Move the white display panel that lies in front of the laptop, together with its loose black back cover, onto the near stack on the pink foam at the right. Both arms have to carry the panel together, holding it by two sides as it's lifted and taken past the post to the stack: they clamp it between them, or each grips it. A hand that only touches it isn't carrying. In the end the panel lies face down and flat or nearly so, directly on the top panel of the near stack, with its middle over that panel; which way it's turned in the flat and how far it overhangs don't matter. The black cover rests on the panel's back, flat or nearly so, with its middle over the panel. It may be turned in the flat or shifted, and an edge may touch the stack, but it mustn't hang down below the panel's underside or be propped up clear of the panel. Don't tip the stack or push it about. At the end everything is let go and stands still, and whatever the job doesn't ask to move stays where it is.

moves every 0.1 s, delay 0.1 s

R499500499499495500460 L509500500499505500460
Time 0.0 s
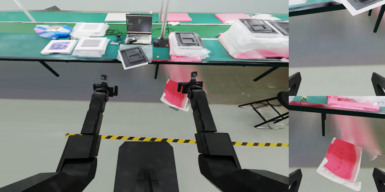C559 R576626352510550586599488495099e581607233 L439631349492553584599517499099e432606231

R498501498497491500460 L518499500497509500460
R503500497496487498460 L527497501496514499460
R503498497495484498460 L533493503496518499460
R502498497495483498460 L533488505497519500460
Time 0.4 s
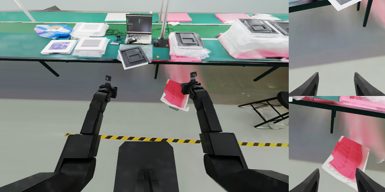C559 R574628350493555583598490515036e588604233 L449634347508560580597514480035e430606233

R501498497495483498470 L534487506498519500471
R501498499495483498489 L535489505497519500491
R503500500495483498500 L534492504496519500500
R504503499494483498505 L534493505496519500506
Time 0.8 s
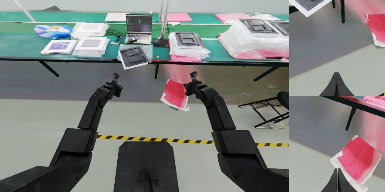C559 R571626348471560574590491542000e599599236 L464630348531563571588510453000e426603240

R504503499493484498500 L532497503495519500506
R504503499493484499500 L532498503495519500505
R503502500494485499500 L529499503495517501500
R506504501496491498500 L517499504497510501505
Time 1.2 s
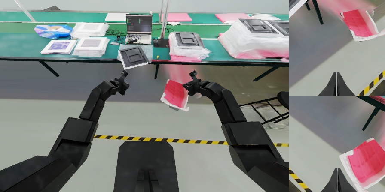C559 R569627346454566559576495565000e608593242 L478628348548567556572506431001e425600249

R505503501497493499500 L515500503498508500505
R502503499496492499500 L517501500497509500500
R504501502497493499500 L517500501497509500500
R506500503498494499500 L515497504498508500500
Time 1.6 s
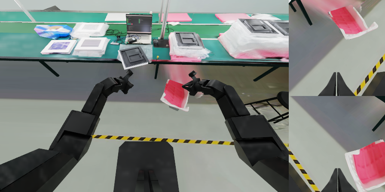C559 R568627345448569551568497574000e611589247 L484628348555569547563503423001e425598255

R506502502498497499500 L510499502498505500500
R505502502498498499500 L509500502498504500500
R503500501498497500500 L509500500499504500500
R504499502499497500500 L510499502499505500500
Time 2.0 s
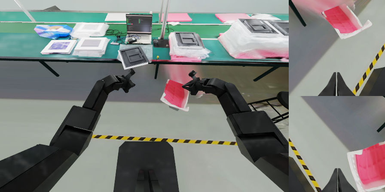C559 R568628344444570545563499578000e612587250 L486629348557571542558502419001e425596259

R506500503499497499500 L512498502499505499500
R506501502498497499500 L511498503499504499500
R505500503 L511498501499503499500
R505499503 L509498500
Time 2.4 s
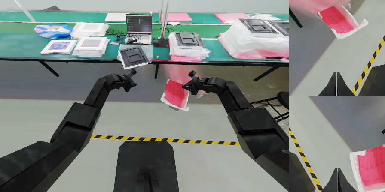C559 R568628344442570541559500581000e613586252 L488628348559571539554501416001e425595262

R505500502 L507498501
R504500502 L505498501
R505500502 L505498501
R504500502 L505498501
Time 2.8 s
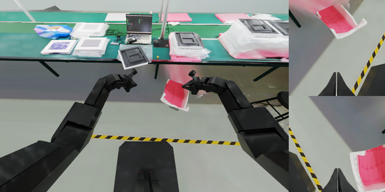C559 R568628344442571541559501581000e613585252 L489628348559571538554500416001e426595262

R502499502 L505498501
L504498501
L503499501
hold
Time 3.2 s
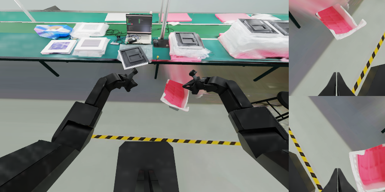C559 R569628345443571542559500581000e614585253 L490628348560571538553500415001e426595263

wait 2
B505499501
B510498504
B515497505
B518496507
B520496508
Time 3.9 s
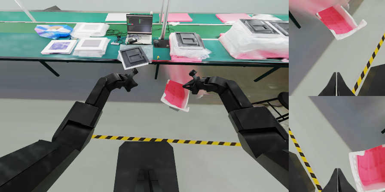C559 R569628345443571542559500581000e614585253 L490628348560571538553500415001e426595263

B520495508
B520495508
B520495508
B520495508
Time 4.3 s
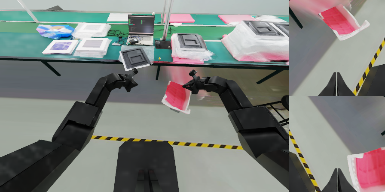C559 R569628345443571542559500581000e614585252 L490628348560571538553500415001e426595263

B520495508
B520495508
B520495507
B520495507
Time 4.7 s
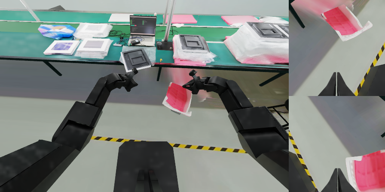C559 R569628345443571542559500581000e614585252 L490628348560571538553500415001e426595263

B520495508
B520495508
B520495508
B520495508
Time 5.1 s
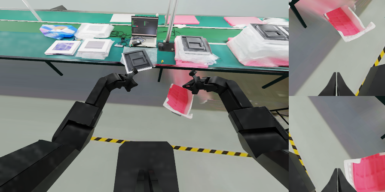C559 R569628345443571542559500581000e614585252 L490628348560571538553500415001e426595263

B520495508
B520495508
B520495508
B520495507
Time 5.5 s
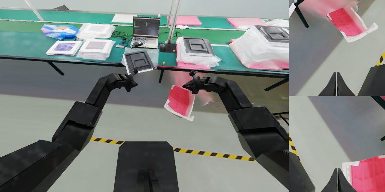C559 R569628345443571542559500581000e614585252 L490628348560571538553500415001e426595263

B520495507
B520494508
B520494508
B520494508
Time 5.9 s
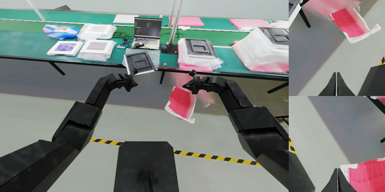C559 R569628345443571542559500581000e614585252 L490628348560571538553500415001e426595263

B521495508
B521495508
B520495508
B520495508
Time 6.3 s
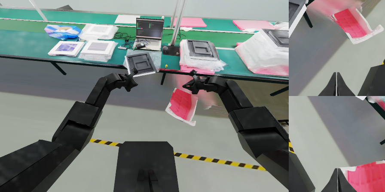C559 R569628345443571542559500581001e614585252 L490628348560571538553500415001e426595263

B520495508
B520495507
B520495507
B520495508
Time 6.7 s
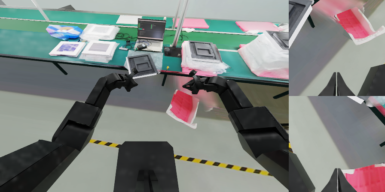C559 R569628345443571542559500581000e614585253 L490628348560571538553500415001e426595263

B520495508
B520495508
B520495508
B520495508
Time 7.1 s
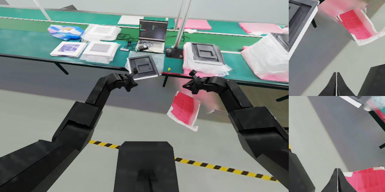C559 R569628345443571542559500581000e614585252 L490628348560571538553500415001e426595263

B520494507
B520494507
B520494508
B520495508
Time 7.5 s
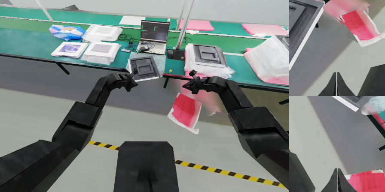C559 R569628345443571542559500581000e613585253 L490628348560571538553500415001e426595263

B520495508
B520495508
B520495508
B520495508
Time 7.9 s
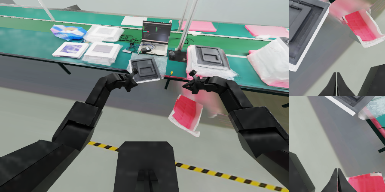C559 R569628345443571542559500581001e614585252 L490628348560571538553500415001e426595263

B520495508
B520495507
B520495507
B520495508
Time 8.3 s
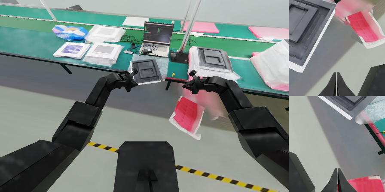C559 R569628345443571542559500581000e614585253 L490628348560571538553500415001e426595263

B520495508
B520495508
B520495508
B520495508
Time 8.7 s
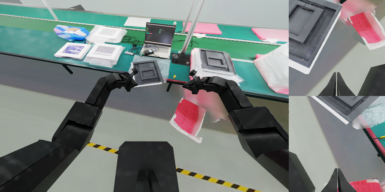C559 R569628345443571542559500581000e614585252 L490628348560571538553500415001e426595263

B520495507
B519495507
B520495508
B520495508
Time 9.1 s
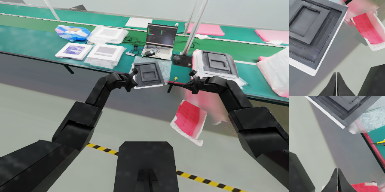C559 R569628345443571542559500581001e614585253 L490628348560571538553500415001e426595263

B520495508
B520495508
B520495508
B520495508
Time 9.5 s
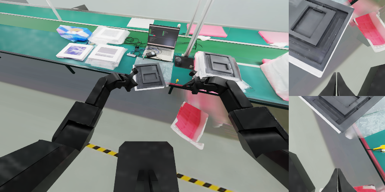C559 R569628345443571542559500581001e614585252 L490628348560571538553500415001e426595263

B520495507
B520496508
B520496507
B520496508
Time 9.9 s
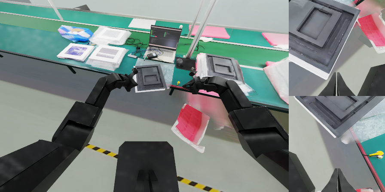C559 R569628345443571542559500581001e614585252 L490628348560571538553500415001e426595263

B520496508
B520496508
B520497508
B520497508
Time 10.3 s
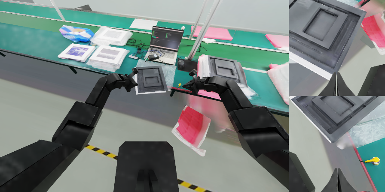C559 R569628345443571542559500581001e613585252 L490628348560571538553500415001e426595263

B520497508
B520497508
B521497508
B521498508
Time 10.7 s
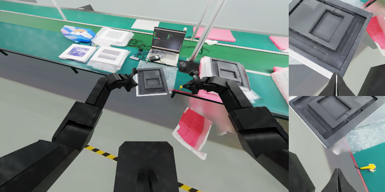C559 R569628345443571542559500581001e613585253 L490628348560571538553500415001e426595263

B521498507
B521498507
B520498508
B520497508
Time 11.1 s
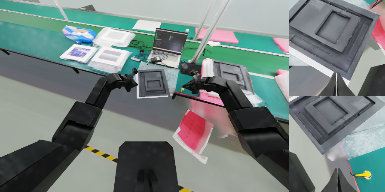C559 R569628345443571542559500581001e614585252 L490628348560571538553500415001e426595263

B520497508
B520497508
B521497507
B521498507
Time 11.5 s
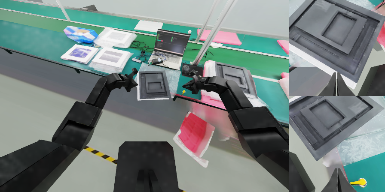C559 R569628345443571542559500581001e614585252 L490628348560571538553500415001e426595263

B521498508
B521498508
B520497508
B520497508
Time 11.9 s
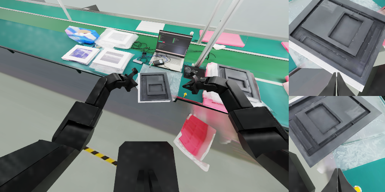C559 R569628345443571542559500581001e614585252 L490628348560571538553500415001e426595263

B520497508
B521497508
B521498507
B521498507
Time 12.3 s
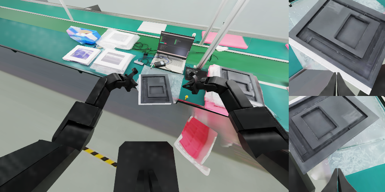C559 R569628345443571542559500581001e614585252 L490628348560571538553500415001e426595263

B521498508
B521497508
B520497508
B520497508
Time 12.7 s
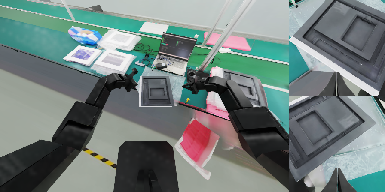C559 R569628345443571542559500581001e614585252 L490628348560571538553500415001e426595263

B520497508
B521497507
B521497508
B521497508
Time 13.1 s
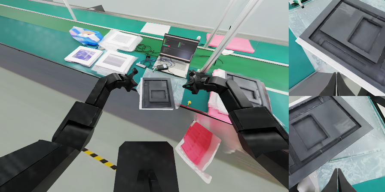C559 R569628345443571542559500581001e614585253 L490628348560571538553500415001e426595263

B521497508
B521498508
B520498508
B516499505
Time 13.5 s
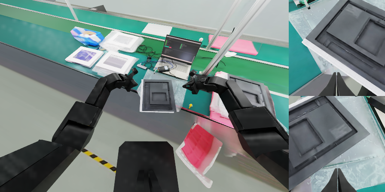C559 R569628345443571542559500581001e614585252 L490628348560571538553500415001e426595263

B511499503
B506500501
hold
hold
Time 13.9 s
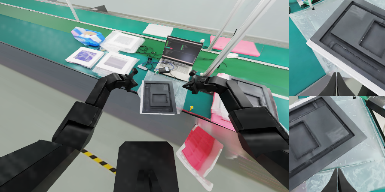C559 R569628345443571542559500581001e614585252 L490628348560571538553500415001e426595263

hold
R498511497 L501511497
R495522494 L502522494
R496535492 L502535491
R492544489 L503544487497501501500
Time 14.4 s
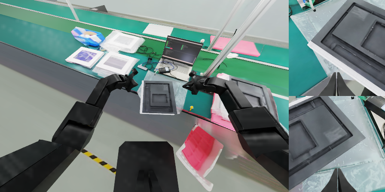C559 R569632345443570544559497581001e613585252 L490632349560569540553503415001e426595263

R491541490497500501500 L503542487496501501500
R493537492 L502539490497500501500
R496533495 L502534493
R496530495 L502532492497501501500
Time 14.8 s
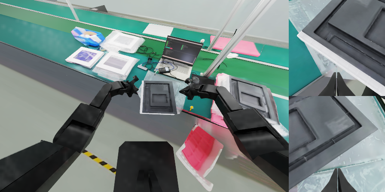C559 R568645343443570543559499581001e611587253 L491645347561569539553501415001e427596262

R495525497 L502527493
R495517498 L501517497
R496512501 L502513498
R496509503 L502510500
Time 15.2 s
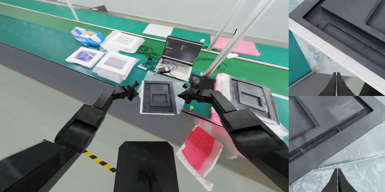C559 R568653341443571542559500581001e609588254 L491653345561570537553499415001e428596263

R495510502 L502509501
R495510501 L502507502
R495509501 L502506503
R496508502 L502505503
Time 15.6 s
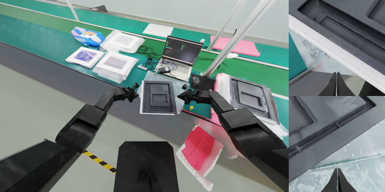C559 R568656341443571542559500580001e608588255 L491657344560571537553499415001e429596264

R495508502 L502506503
R495506501 L502503504
R495503501 L502500504
R495501502 L502497504
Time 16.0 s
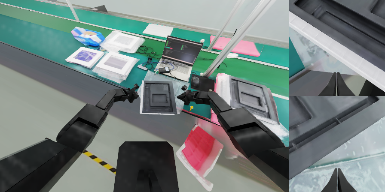C559 R568658341443571542560500580001e608588256 L491659344560571537553499415001e429596264

R495500502 L502497503
R496500502 L502497503
R498500501 L502497503
L502498502
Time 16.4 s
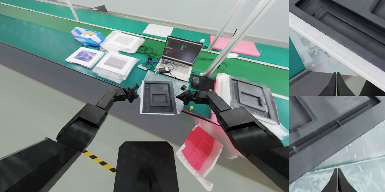C559 R567658341443571542559500581001e607588257 L491659345560571537553499415001e429595265

hold
hold
hold
R494500500 L502500500
R489500501 L505500499
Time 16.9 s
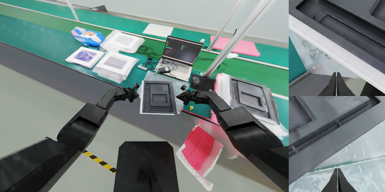C559 R567658341443571542559500580001e607588257 L491658345560571537553500415001e430595265

R484499500 L507500499
R483498500 L508500499
R486497500 L506500499
R488497500 L505500499
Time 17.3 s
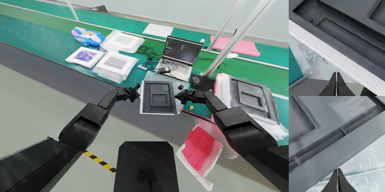C559 R562659342444572542559500581001e605589258 L494658345560571537553500415001e431596265

R488497500 L506498499
R485495500501499503500 L508497499501500499500
R482493500502498504500 L512494500502501497500
R481492502502498504500 L516491500502502496500
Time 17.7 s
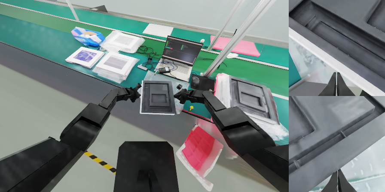C559 R560658343444571542559499581001e604590258 L495658345560571537553500415001e432596265

R479490503503498505500 L521488501502502496500
R476488505503498505500 L525485502503502495500
R472486504503497506500 L530481503503503494500
R468484504504497507500 L534478503504503493500
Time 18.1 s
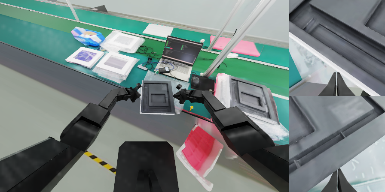C559 R560658343444571542559499581001e604590258 L495658346560571538553500415001e432596265

R465481504504497507500 L536475502504504493500
R462479504504496508500 L539472501504504492500
R459474504505495509500 L539468501504504491500
R457471504505495509505 L540465501504504490500
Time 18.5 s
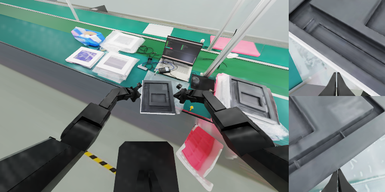C559 R560657344445572543560499580000e604590257 L495657346558572538553501415001e432596265

R459466503505495509505 L539461499504504490505
R460463501505494509505 L538458497504505491505
R461456502506493508505 L537451497504505490505
R463451503506493508506 L537448497504505490505
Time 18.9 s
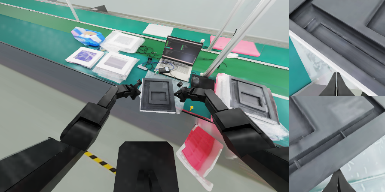C559 R560651344445572542561500579000e604591255 L495650348558572538554501416000e432596265

R464445507506493508506 L535444501505505491505
R465442509506493508506 L535441502505505491506
R465441515507493507506 L534441507505505491506
R466439522509494507506 L534442512505506491506
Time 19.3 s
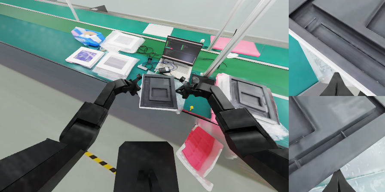C559 R560640345445573540561502579000e605590256 L495638349558572537554499416000e431596266

R466440529509494507506 L534442521506506491506
R467443531508493507506 L536442527507505492506
R467453530507493507506 L536451524505505492506
R467465526505494507506 L538461520503506491506
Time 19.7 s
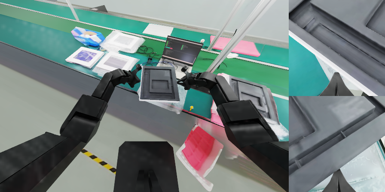C559 R560625356444571543560499580000e605586262 L495625359559571539554502416000e432592272

R465477516504494506506 L536472511502505492506
R462482509503494506506 L534478506502504493506
R461484506503494506506 L533479503503505493506
R461483506504493507506 L533479502503505493506
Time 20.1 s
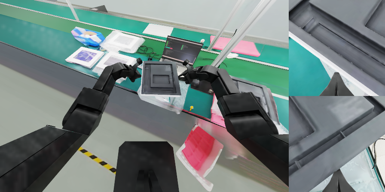C559 R561623361445571543561499579000e605583267 L496623363559571538554501416000e433589277

R462482505505493507506 L533477501504505493506
R463483503505494506506 L534477499504505493506
R463484501504494506506 L534479497503506493506
R462484500504493506506 L534479497503506493506
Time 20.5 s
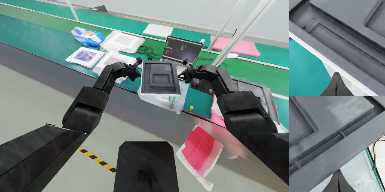C559 R561622362444571543561499579000e605583268 L496622364560571538553501416000e433589278

R462484500504493506506 L534479498504505493506
R462484501504493506506 L534479498504505493506
R462484501504493506506 L534479497504505493506
R462484501505493507506 L534479497504505493506
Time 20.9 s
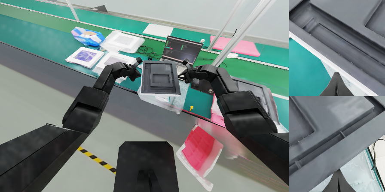C559 R561622362444571543561499579000e605583268 L496622364560570538554501416000e433588278

R462484501505494507506 L534479497504505493506
R463484501504494506506 L534479497504506493506
R462484500504493506506 L534479496503506493506
R462483500505493506506 L533480497503505494506
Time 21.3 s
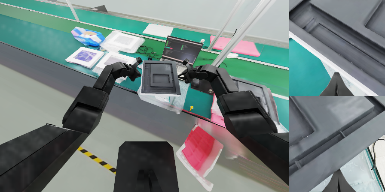C559 R561622362445571543561499579000e605583268 L496622364560570538553501415000e433588278

R462483501505493507506 L533479497503505494506
R462483501505494507506 L534479497504505493506
R462483501504494506506 L534478497504505493506
R462483501504493506506 L534478497504506493506
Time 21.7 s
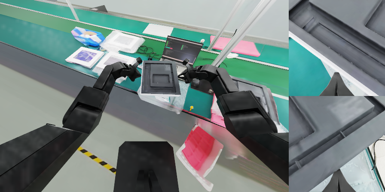C559 R561622362445571543561499579000e605583268 L496622364560571538554500416000e434588278

R462483501505493507506 L533479497504506493506
R462482501505493507506 L533479497504505493506
R462482501505493507506 L533479497504505493506
R462481501505493506506 L533478497504506493506
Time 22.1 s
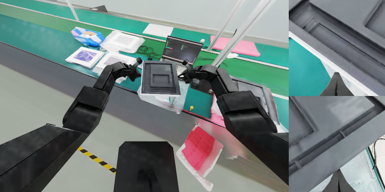C559 R561623362445571543561500579000e605583268 L496622364560571538554500416000e434588278

R462482501505493506506 L533478497504506493506
R462481501505493507506 L533478497504505493506 B503502495
R462481501505493507506 L533478498504505493506 B504504489
R462481501505493507506 L533478497504505493506 B506505484
R462481502505494507506 L533478497504505493506 B506506482
R462481502505494507506 L533478497504505493506 B507506480
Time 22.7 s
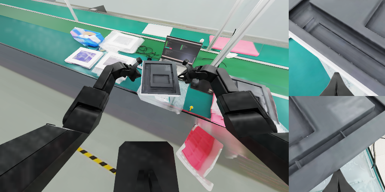C559 R561623362445571543561500579000e605583268 L496622364560571538554500416000e434588278

R462481501505493507506 L533478497504506493506 B507507480
R462481501505493507506 L533478497504506493506 B507507480
R462481501505494507506 L533478497504505493506 B507507480
R462481502505494507506 L533478497504505493506 B507506480
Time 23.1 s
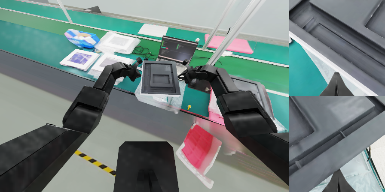C559 R561623362445571543561500579000e605583268 L496622364560571538554500416000e434588278

R462481501505493507506 L533478497504505493506 B507506479
R462481501505493507506 L533478497504505493506 B507506479
R462481501505493507506 L533478497504506493506 B507507480
R462481501505493507506 L533478497504506493506 B507507480
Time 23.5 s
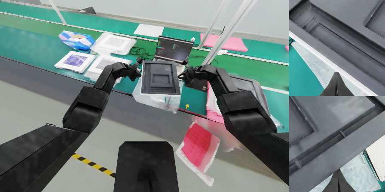C559 R561623362445571543561500579000e605583268 L496622364560571538554500416000e434588278

R462481501505493507506 L533478497504505493506 B507507480
R462481501505493507506 L533478497504505493506 B507507480
R462481501505494507506 L533478497504505493506 B507507480
R462481502505494507506 L534478497504506493506 B507506480
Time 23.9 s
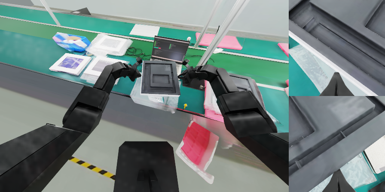C559 R561623362445571543561500579000e605583268 L496622364560571538554500416000e434588278

R462481501505493507506 L534478497504506493506 B507506480
R462481501505493507506 L533478497504505493506 B507506480
R462481501505493506506 L533478497504505493506 B507507479
R462481501505493506506 L533478497504506493506 B507507479
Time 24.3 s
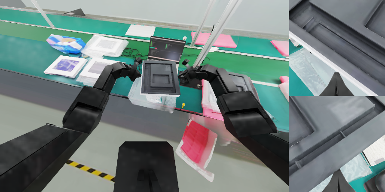C559 R561623362445571543561500579000e605583268 L496622364560571538554500416000e434588278

R462481501505493507506 L533478497504506493506 B507507479
R462481501505493507506 L533478497504505493506 B507507480
R462481502505493507506 L533478497504505493506 B507507480
R462481502505493507506 L533478497504505493506 B507507480
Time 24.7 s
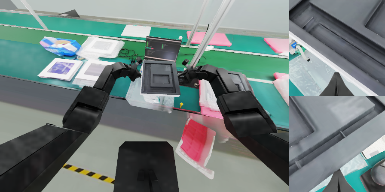C559 R561623362445572543561500579000e605583268 L496622364560571538554500416000e434588278

R462481502505494507506 L533478497504505493506 B507506480
R462481502505494507506 L533478497504505493506 B506506480
R462481501506493507506 L533478497504505493506 B506506480
R462481501506493507506 L533478497504506493506 B506507480
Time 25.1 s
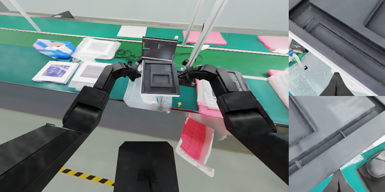C559 R561623362444571543561500579000e605583268 L496622364560571538554500416000e434588278

R462481501505493506506 L534478496504506493506 B507507480
R462482501505494506506 L533478497504506493506 B507507480
R462481501505493506506 L534478497504505493506 B507507480
R462481501505493507506 L533478497504505493506 B507507480
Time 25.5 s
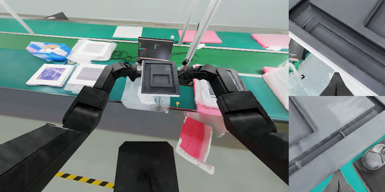C559 R561623362445571543561500579000e605583268 L496622364560571538554500416000e434588278

R462481501505493507506 L533478497504505493506 B507507479
R462481501505493507506 L534478497504506493506 B507507479
R462481501505493507506 L533478496504506494506 B507507480
R462481501505493507506 L533478497504505494506 B506506480
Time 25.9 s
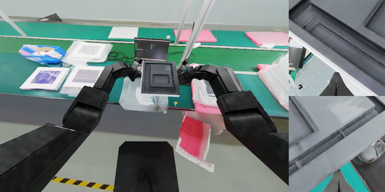C559 R561623362445571543561500579000e605583268 L496622364560571538554500416000e434588278

R462481501505494507506 L534478497504505493506 B506506480
R462481501505494507506 L534478497504506493506 B506506480
R462481501505494507506 L534478497504506493506 B507507480
R462482501505493506506 L534478497504506493506 B507507480
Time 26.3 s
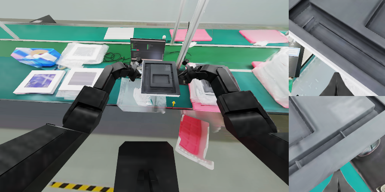C559 R561623362445571543561500579000e605583268 L496622364560571538554500416000e434588278

R462481501505493507506 L533478497504505493506 B507507480
R462481501505493507506 L533478497504505493506 B507507480
R462481501505493507506 L533478497504505493506 B507507480
R462481501505493507506 L533478497504506493506 B507507479
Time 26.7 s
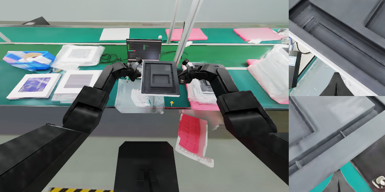C559 R561623362445571543561500579000e605583268 L496622364560571538554500416000e434588278

R462481501505493507506 L534478497504506493506 B506507479
R462481501505493507506 L533478497504505493506 B506507479
R462481501505493507506 L533478497504505493506 B506507480
R462481501505494507506 L534478497504505493506 B506507480
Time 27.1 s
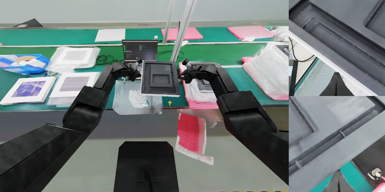C559 R561623362445571543561500579000e605583268 L496622364560571538554500416000e434588278

R462481501505494507506 L534478497504506493506 B507507480
R462481501505493507506 L534478496504506493506 B507507480
R462481501505493506506 L533478497504505493506 B507507480
R462482501505493507506 L533478497504505493506 B507507480
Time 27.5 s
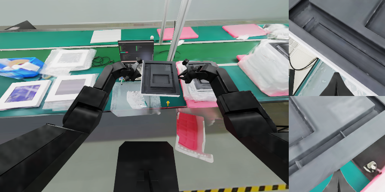C559 R561623362445571543561500579000e605583268 L496622364560571538554500416000e434588278

R462481501505493507506 L533478497504505493506 B506507480
R462481501505493507506 L533478497504505493506 B506507480
R462481501505493507506 L534478497504506493506 B506507480
R462481501505493506506 L534478497504506493506 B506507480
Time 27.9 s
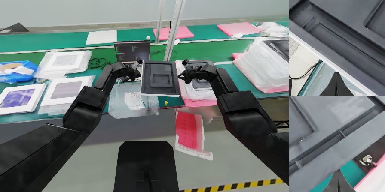C559 R561623362445571543561500579000e605583268 L496622364560571538554500416000e434588278

R462481501505493507506 L533478497504505493506 B507507480
R462481501505493507506 L533478497504505493506 B507507480
R462481501505493507506 L533478497504505493506 B507507480
R462481502505494507506 L534478496504506493506 B506507480
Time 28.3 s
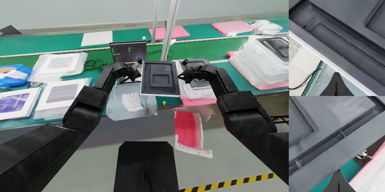C559 R561623362445572542561500579000e605583268 L496622364560571538554500416000e434588278

R462481502506494507506 L534478497504506493506 B506507479
R462481501506493507506 L533478497504505493506 B506507479
R462481501505493506506 L533478497504505493506 B506507480
R462482500505493506506 L533478497504505493506 B506507480
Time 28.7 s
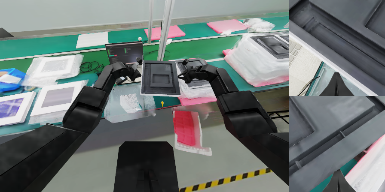C559 R561623362444571543561500579000e605583268 L496622364560571538554500416000e434588278

R462482501505493506506 L533478496504506493506 B506507480
R462481501505493507506 L534478496504506493506 B506507480
R462481501505493507506 L533478497504505493506 B507507480
R462481501505493507506 L533478497504505493506 B507507480
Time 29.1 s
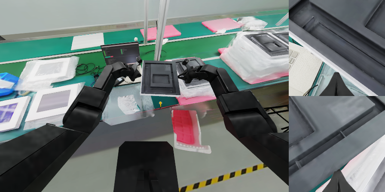C559 R561623362445571543561500579000e605583268 L496622364560571538554500416000e434588278

R462481501505493507506 L533478496504506493506 B507507480
R462481501505493507506 L533478496504506493506 B506507480
R462481501505493507506 L533478497504506493506 B506507480
R462481501505493506506 L533478497504505493506 B506507480
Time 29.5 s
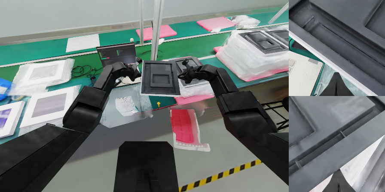C559 R561623362445571543561500579000e605583268 L496622364560571538554500416000e434588278

R462481501505493507506 L533478497504505493506 B506507480
R462481501505493507506 L533478496504506493506 B506507480
R462481501505493507506 L534478496504506493506 B506507480
R462481501505493507506 L533478497504505493506 B506507480
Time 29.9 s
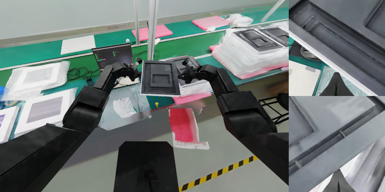C559 R561623362445571543561500579000e605583268 L496622364560571538554500416000e434588278

R462481501505493507506 L533478497504505493506 B506507480
R462481501505494507506 L534478497504506493506 B506507479
R462481501505493507506 L534478496504506493506 B506507479
R462481501505493507506 L533478497504505493506 B506507480
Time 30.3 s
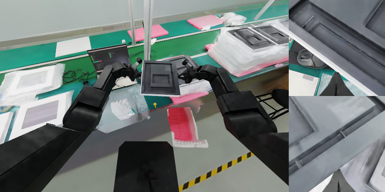C559 R561623362445572543561500579000e605583268 L496622364560571538554500416000e434588278

R462481501505493507506 L533478497504505493506 B506508480
R462481501505493507506 L534478497504505493506 B506508480
R462481501505493507506 L534478497504506493506 B506508480
R462481501505494507506 L534478496504506493506 B506507480
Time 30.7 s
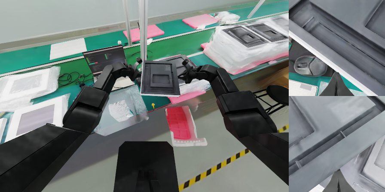C559 R561623362445572543561500579000e605583268 L496622364560571538554500416000e434588278

R462481502505494507506 L534478497504505493506 B506507480
R462481501505493507506 L533478497504505493506 B506507480
R462481501505493507506 L534478497504505493506 B506507480
R462481501505493507506 L533478496504506493506 B506507480
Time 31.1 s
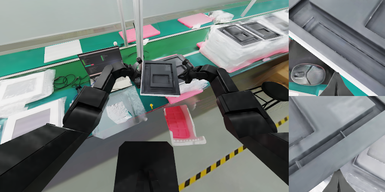C559 R561623362445572543561500579000e605583268 L496622364560571538554500416000e434588278

R462481501505493507506 L534478496504506493506 B506507480
R462481501505494507506 L533478497504505493506 B506507480
R462481501505494507506 L533478497504505493506 B506507480
R462481501505493507506 L533478496504506493506 B506507480
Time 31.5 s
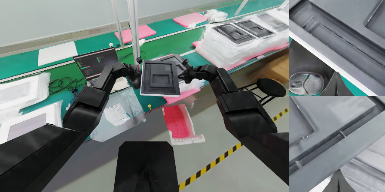C559 R561623362445571543561500579000e605583268 L496622364560571538554500416000e434588278

R462481501505493507506 L534478496504506493506 B506507479
R462481501505493507506 L533478497504505493506 B506508479
R462481501505493507506 L533478497504505493506 B506508479
R462481501505493507506 L534478496504506493506 B506508480
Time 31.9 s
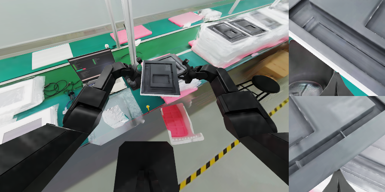C559 R561623362445571543561500579000e605583268 L496622364560571538554500416000e434588278

R462481501505494507506 L534478496504506493506 B505507480
R462481501505493507506 L533478496504505493506 B505507480
R462481501505493507506 L533478497504505493506 B505507480
R462481501505493507506 L533478497504506493506 B506507480
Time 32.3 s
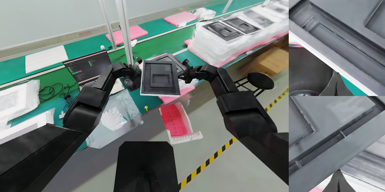C559 R561623362445572543561500579000e605583268 L496622364559571538554500416000e434588278

R462481501505494507506 L534478496504506493506 B506507480
R462481502505494507506 L533478497504505493506 B506507480
R462481501506493507506 L533478497504505493506 B506507480
R462481501506493507506 L534478497504505493506 B506507480
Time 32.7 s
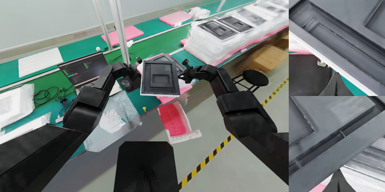C559 R561623362444571543561500579000e605583268 L496623364559571538554500416000e434588278

R462481501505493506506 L534478496504506493506 B506508480
R462482501505493506506 L534478496504506493506 B504506486
R462481501505493506506 L534478496504506493506 B502505491
R462481501505493507506 L533478497504505493506
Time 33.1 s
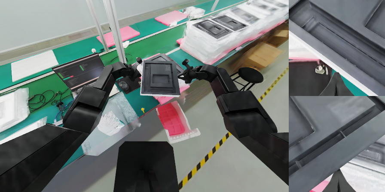C559 R561623362445571543561500579000e605583269 L496623364560571538554500416000e434588278

R462481501505493507506 L533478497504505493506
R462481501505493507506 L533478497504505493506
R462481501505494507506 L533478497504505493506
R462481505505494507506 L535478500504506493506
R463481509505493507506 L536478504504506493506
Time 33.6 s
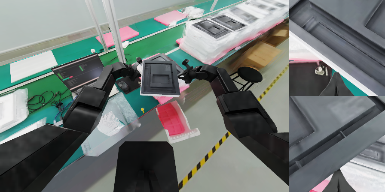C559 R561623362445571543561500579000e604582270 L496623364560571538554500416000e434588279

R464482517505493507506 L538478511504506494506
R465483522505494506506 L540479515504506494506
R464486525504494506506 L543483519503506494506
R463490527504493506506 L544486520503506494506
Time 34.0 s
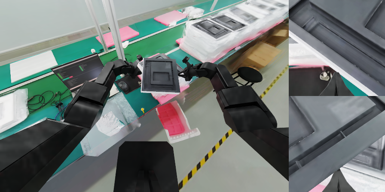C559 R563622369444570544561498579000e604578275 L498622372560569539553501415000e436584284

R461489518503493506506 L542486511502506494506
R459491514503493506506 L542488506502506494506
R457495513503493507506 L542492506503506494506
R457493511502493506506 L542490503502506494506
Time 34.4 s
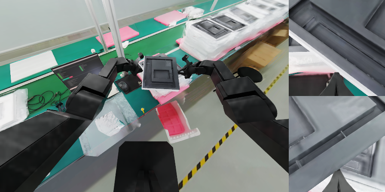C559 R564626374445571544560498580000e602573282 L499625377560569539553502416000e438578290

R456489510504493507506 L542486501502506494506
R455489509505493507506 L542487500503506494506
R456491507504493507506 L541489498503506494506
R456489507504493507506 L539488497503506494506
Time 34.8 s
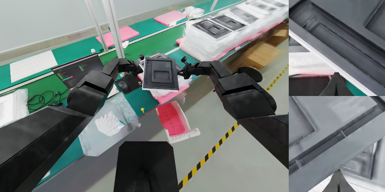C559 R564629375444571543560499580000e601571285 L500628379560570539554501416000e440575293

R457487506504494506506 L537486497503506494506
R459487505504494506506 L536486497502506495506
R460486505504494506506 L536484497502505495506
R462488503503494506506 L534484497503505494506
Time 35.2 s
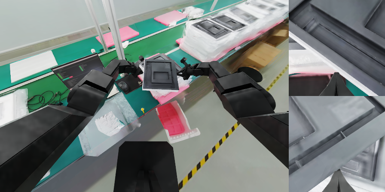C559 R564630376444571543560499580000e600570286 L499630378560571538553501415000e441575294

R464489503503494506506 L533485497503505494506
R464487504503494506506 L532486497502505495506
R463487504503494505506 L532485497502505495506
R463486504503495505506 L532484497503505495506
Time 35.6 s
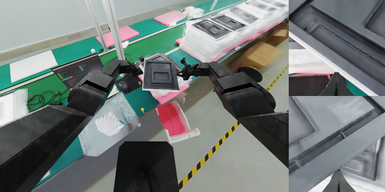C559 R564631376444571543560499580000e600570286 L499631378560571538553500415000e441575294

R463486504503495505506 L533482498503505495506
R463486504504495506506 L533482498503505495506
R463487503504494506506 L533482498503505494506
R463487503504494506506 L533482498503505494506
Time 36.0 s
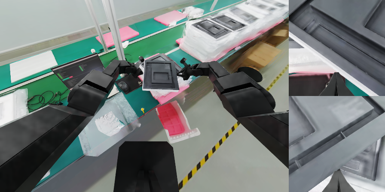C559 R564631376445572543560499580000e600570286 L499631378560571538553500415000e441575294

R464487503504495506506 L533482498503505495506
R464487503504495506506 L533482498503505495506
R470489502503495505506 L526485498502504495506
R476492500502496504506 L519489498502503496506
R483495499501497504506 L513492498501502497506
R489498497500498503506 L507496497501502498506
R496500496500499502506 L500499497500501499506
R503503495499499501506 L493502497499500500506
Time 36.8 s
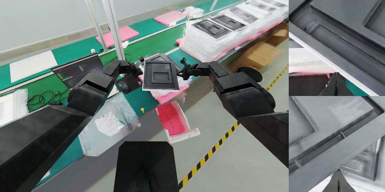C559 R564631376445571543560499580000e600570286 L499631378560571538553500415000e441575294

R507500496500499501506 L489501497500500500505
R511499495499500500506 L487499498500500499505
R517495492499500499505 L484493495500500499505
R522489490500501500505 L478490493500498499505
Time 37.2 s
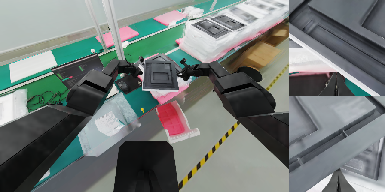C559 R564631374443572540558501581000e602570284 L498629377560572535551500414001e438576292

R527476485502501501505 L475481485501498498505
R529472476502501500505 L477476476500499498505
R522473477502501499505 L484474478502499498505
R515473482503501499505 L490473484503499498505
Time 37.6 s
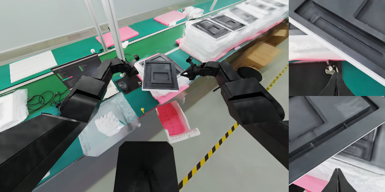C559 R571622367443572540559502581000e607574277 L490622370559572535552499415001e432581285

R508481491503500500505 L495482491502499498505
R508491495503500500505 L495494496502499498505
R511498497501501499505 L493503497500499499505
R512500497500501499505 L492505496499499499505
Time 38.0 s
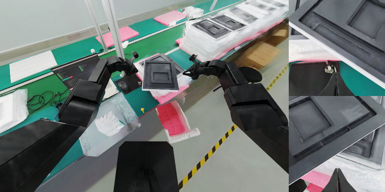C559 R570618365442570541558500581000e609576273 L491616369560570537552501414001e431584282

R511500497500501499505 L491505496499499499505
R511500497500501499505 L492505496499499500505
R509500497500501499505 L494504497499499500505
R504501498500501500505 L499500499500499499505
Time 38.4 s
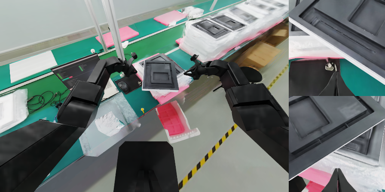C559 R573618364443571542559500581000e610576272 L489618368560571537552500415001e430584281

R499499500500500500505 L500498500500500499505
R499499500500500500505 L500500500500500500505
R499499500500500500505 L500501500500500500505
R499499500500500500505 L499501500500500500505
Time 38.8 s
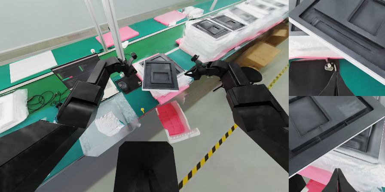C559 R573617364443571542559500581000e610576271 L489617368560570537552500415001e430585281

R500500500500500500505 L499501500500500500505
R500500500500500500505 L499501500500500500505
R500500500500500500505 L499501500499500500505
R500500500500500500505 L499501500499500500505
R500500500500500500505 L500500500500500500505
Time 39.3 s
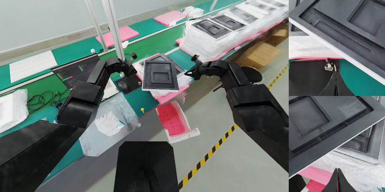C559 R573617364443571542559500581000e610576271 L489617368561570537552500415001e430585281

R500500500500500500505 L500500500500500500505
R500500500500500500505 L500500500500500500505
R500500500500500500505 L499500500500500500505
R500500500500500500505 L499500500500500500505
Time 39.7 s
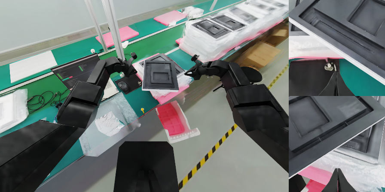C559 R573617364443571542559500581000e610576271 L489617368561570537552500415001e430585281

R500500500500500500505 L500500500500500500505
R500500500500500500505 L500500500500500500505
R500500500500500500505 L501500500500500500505
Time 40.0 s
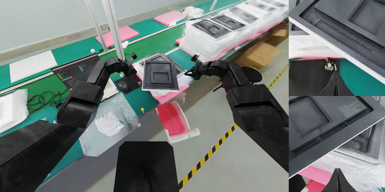C559 R573617364443571542559500581000e610576271 L489617368560571537552500415001e430585281

done
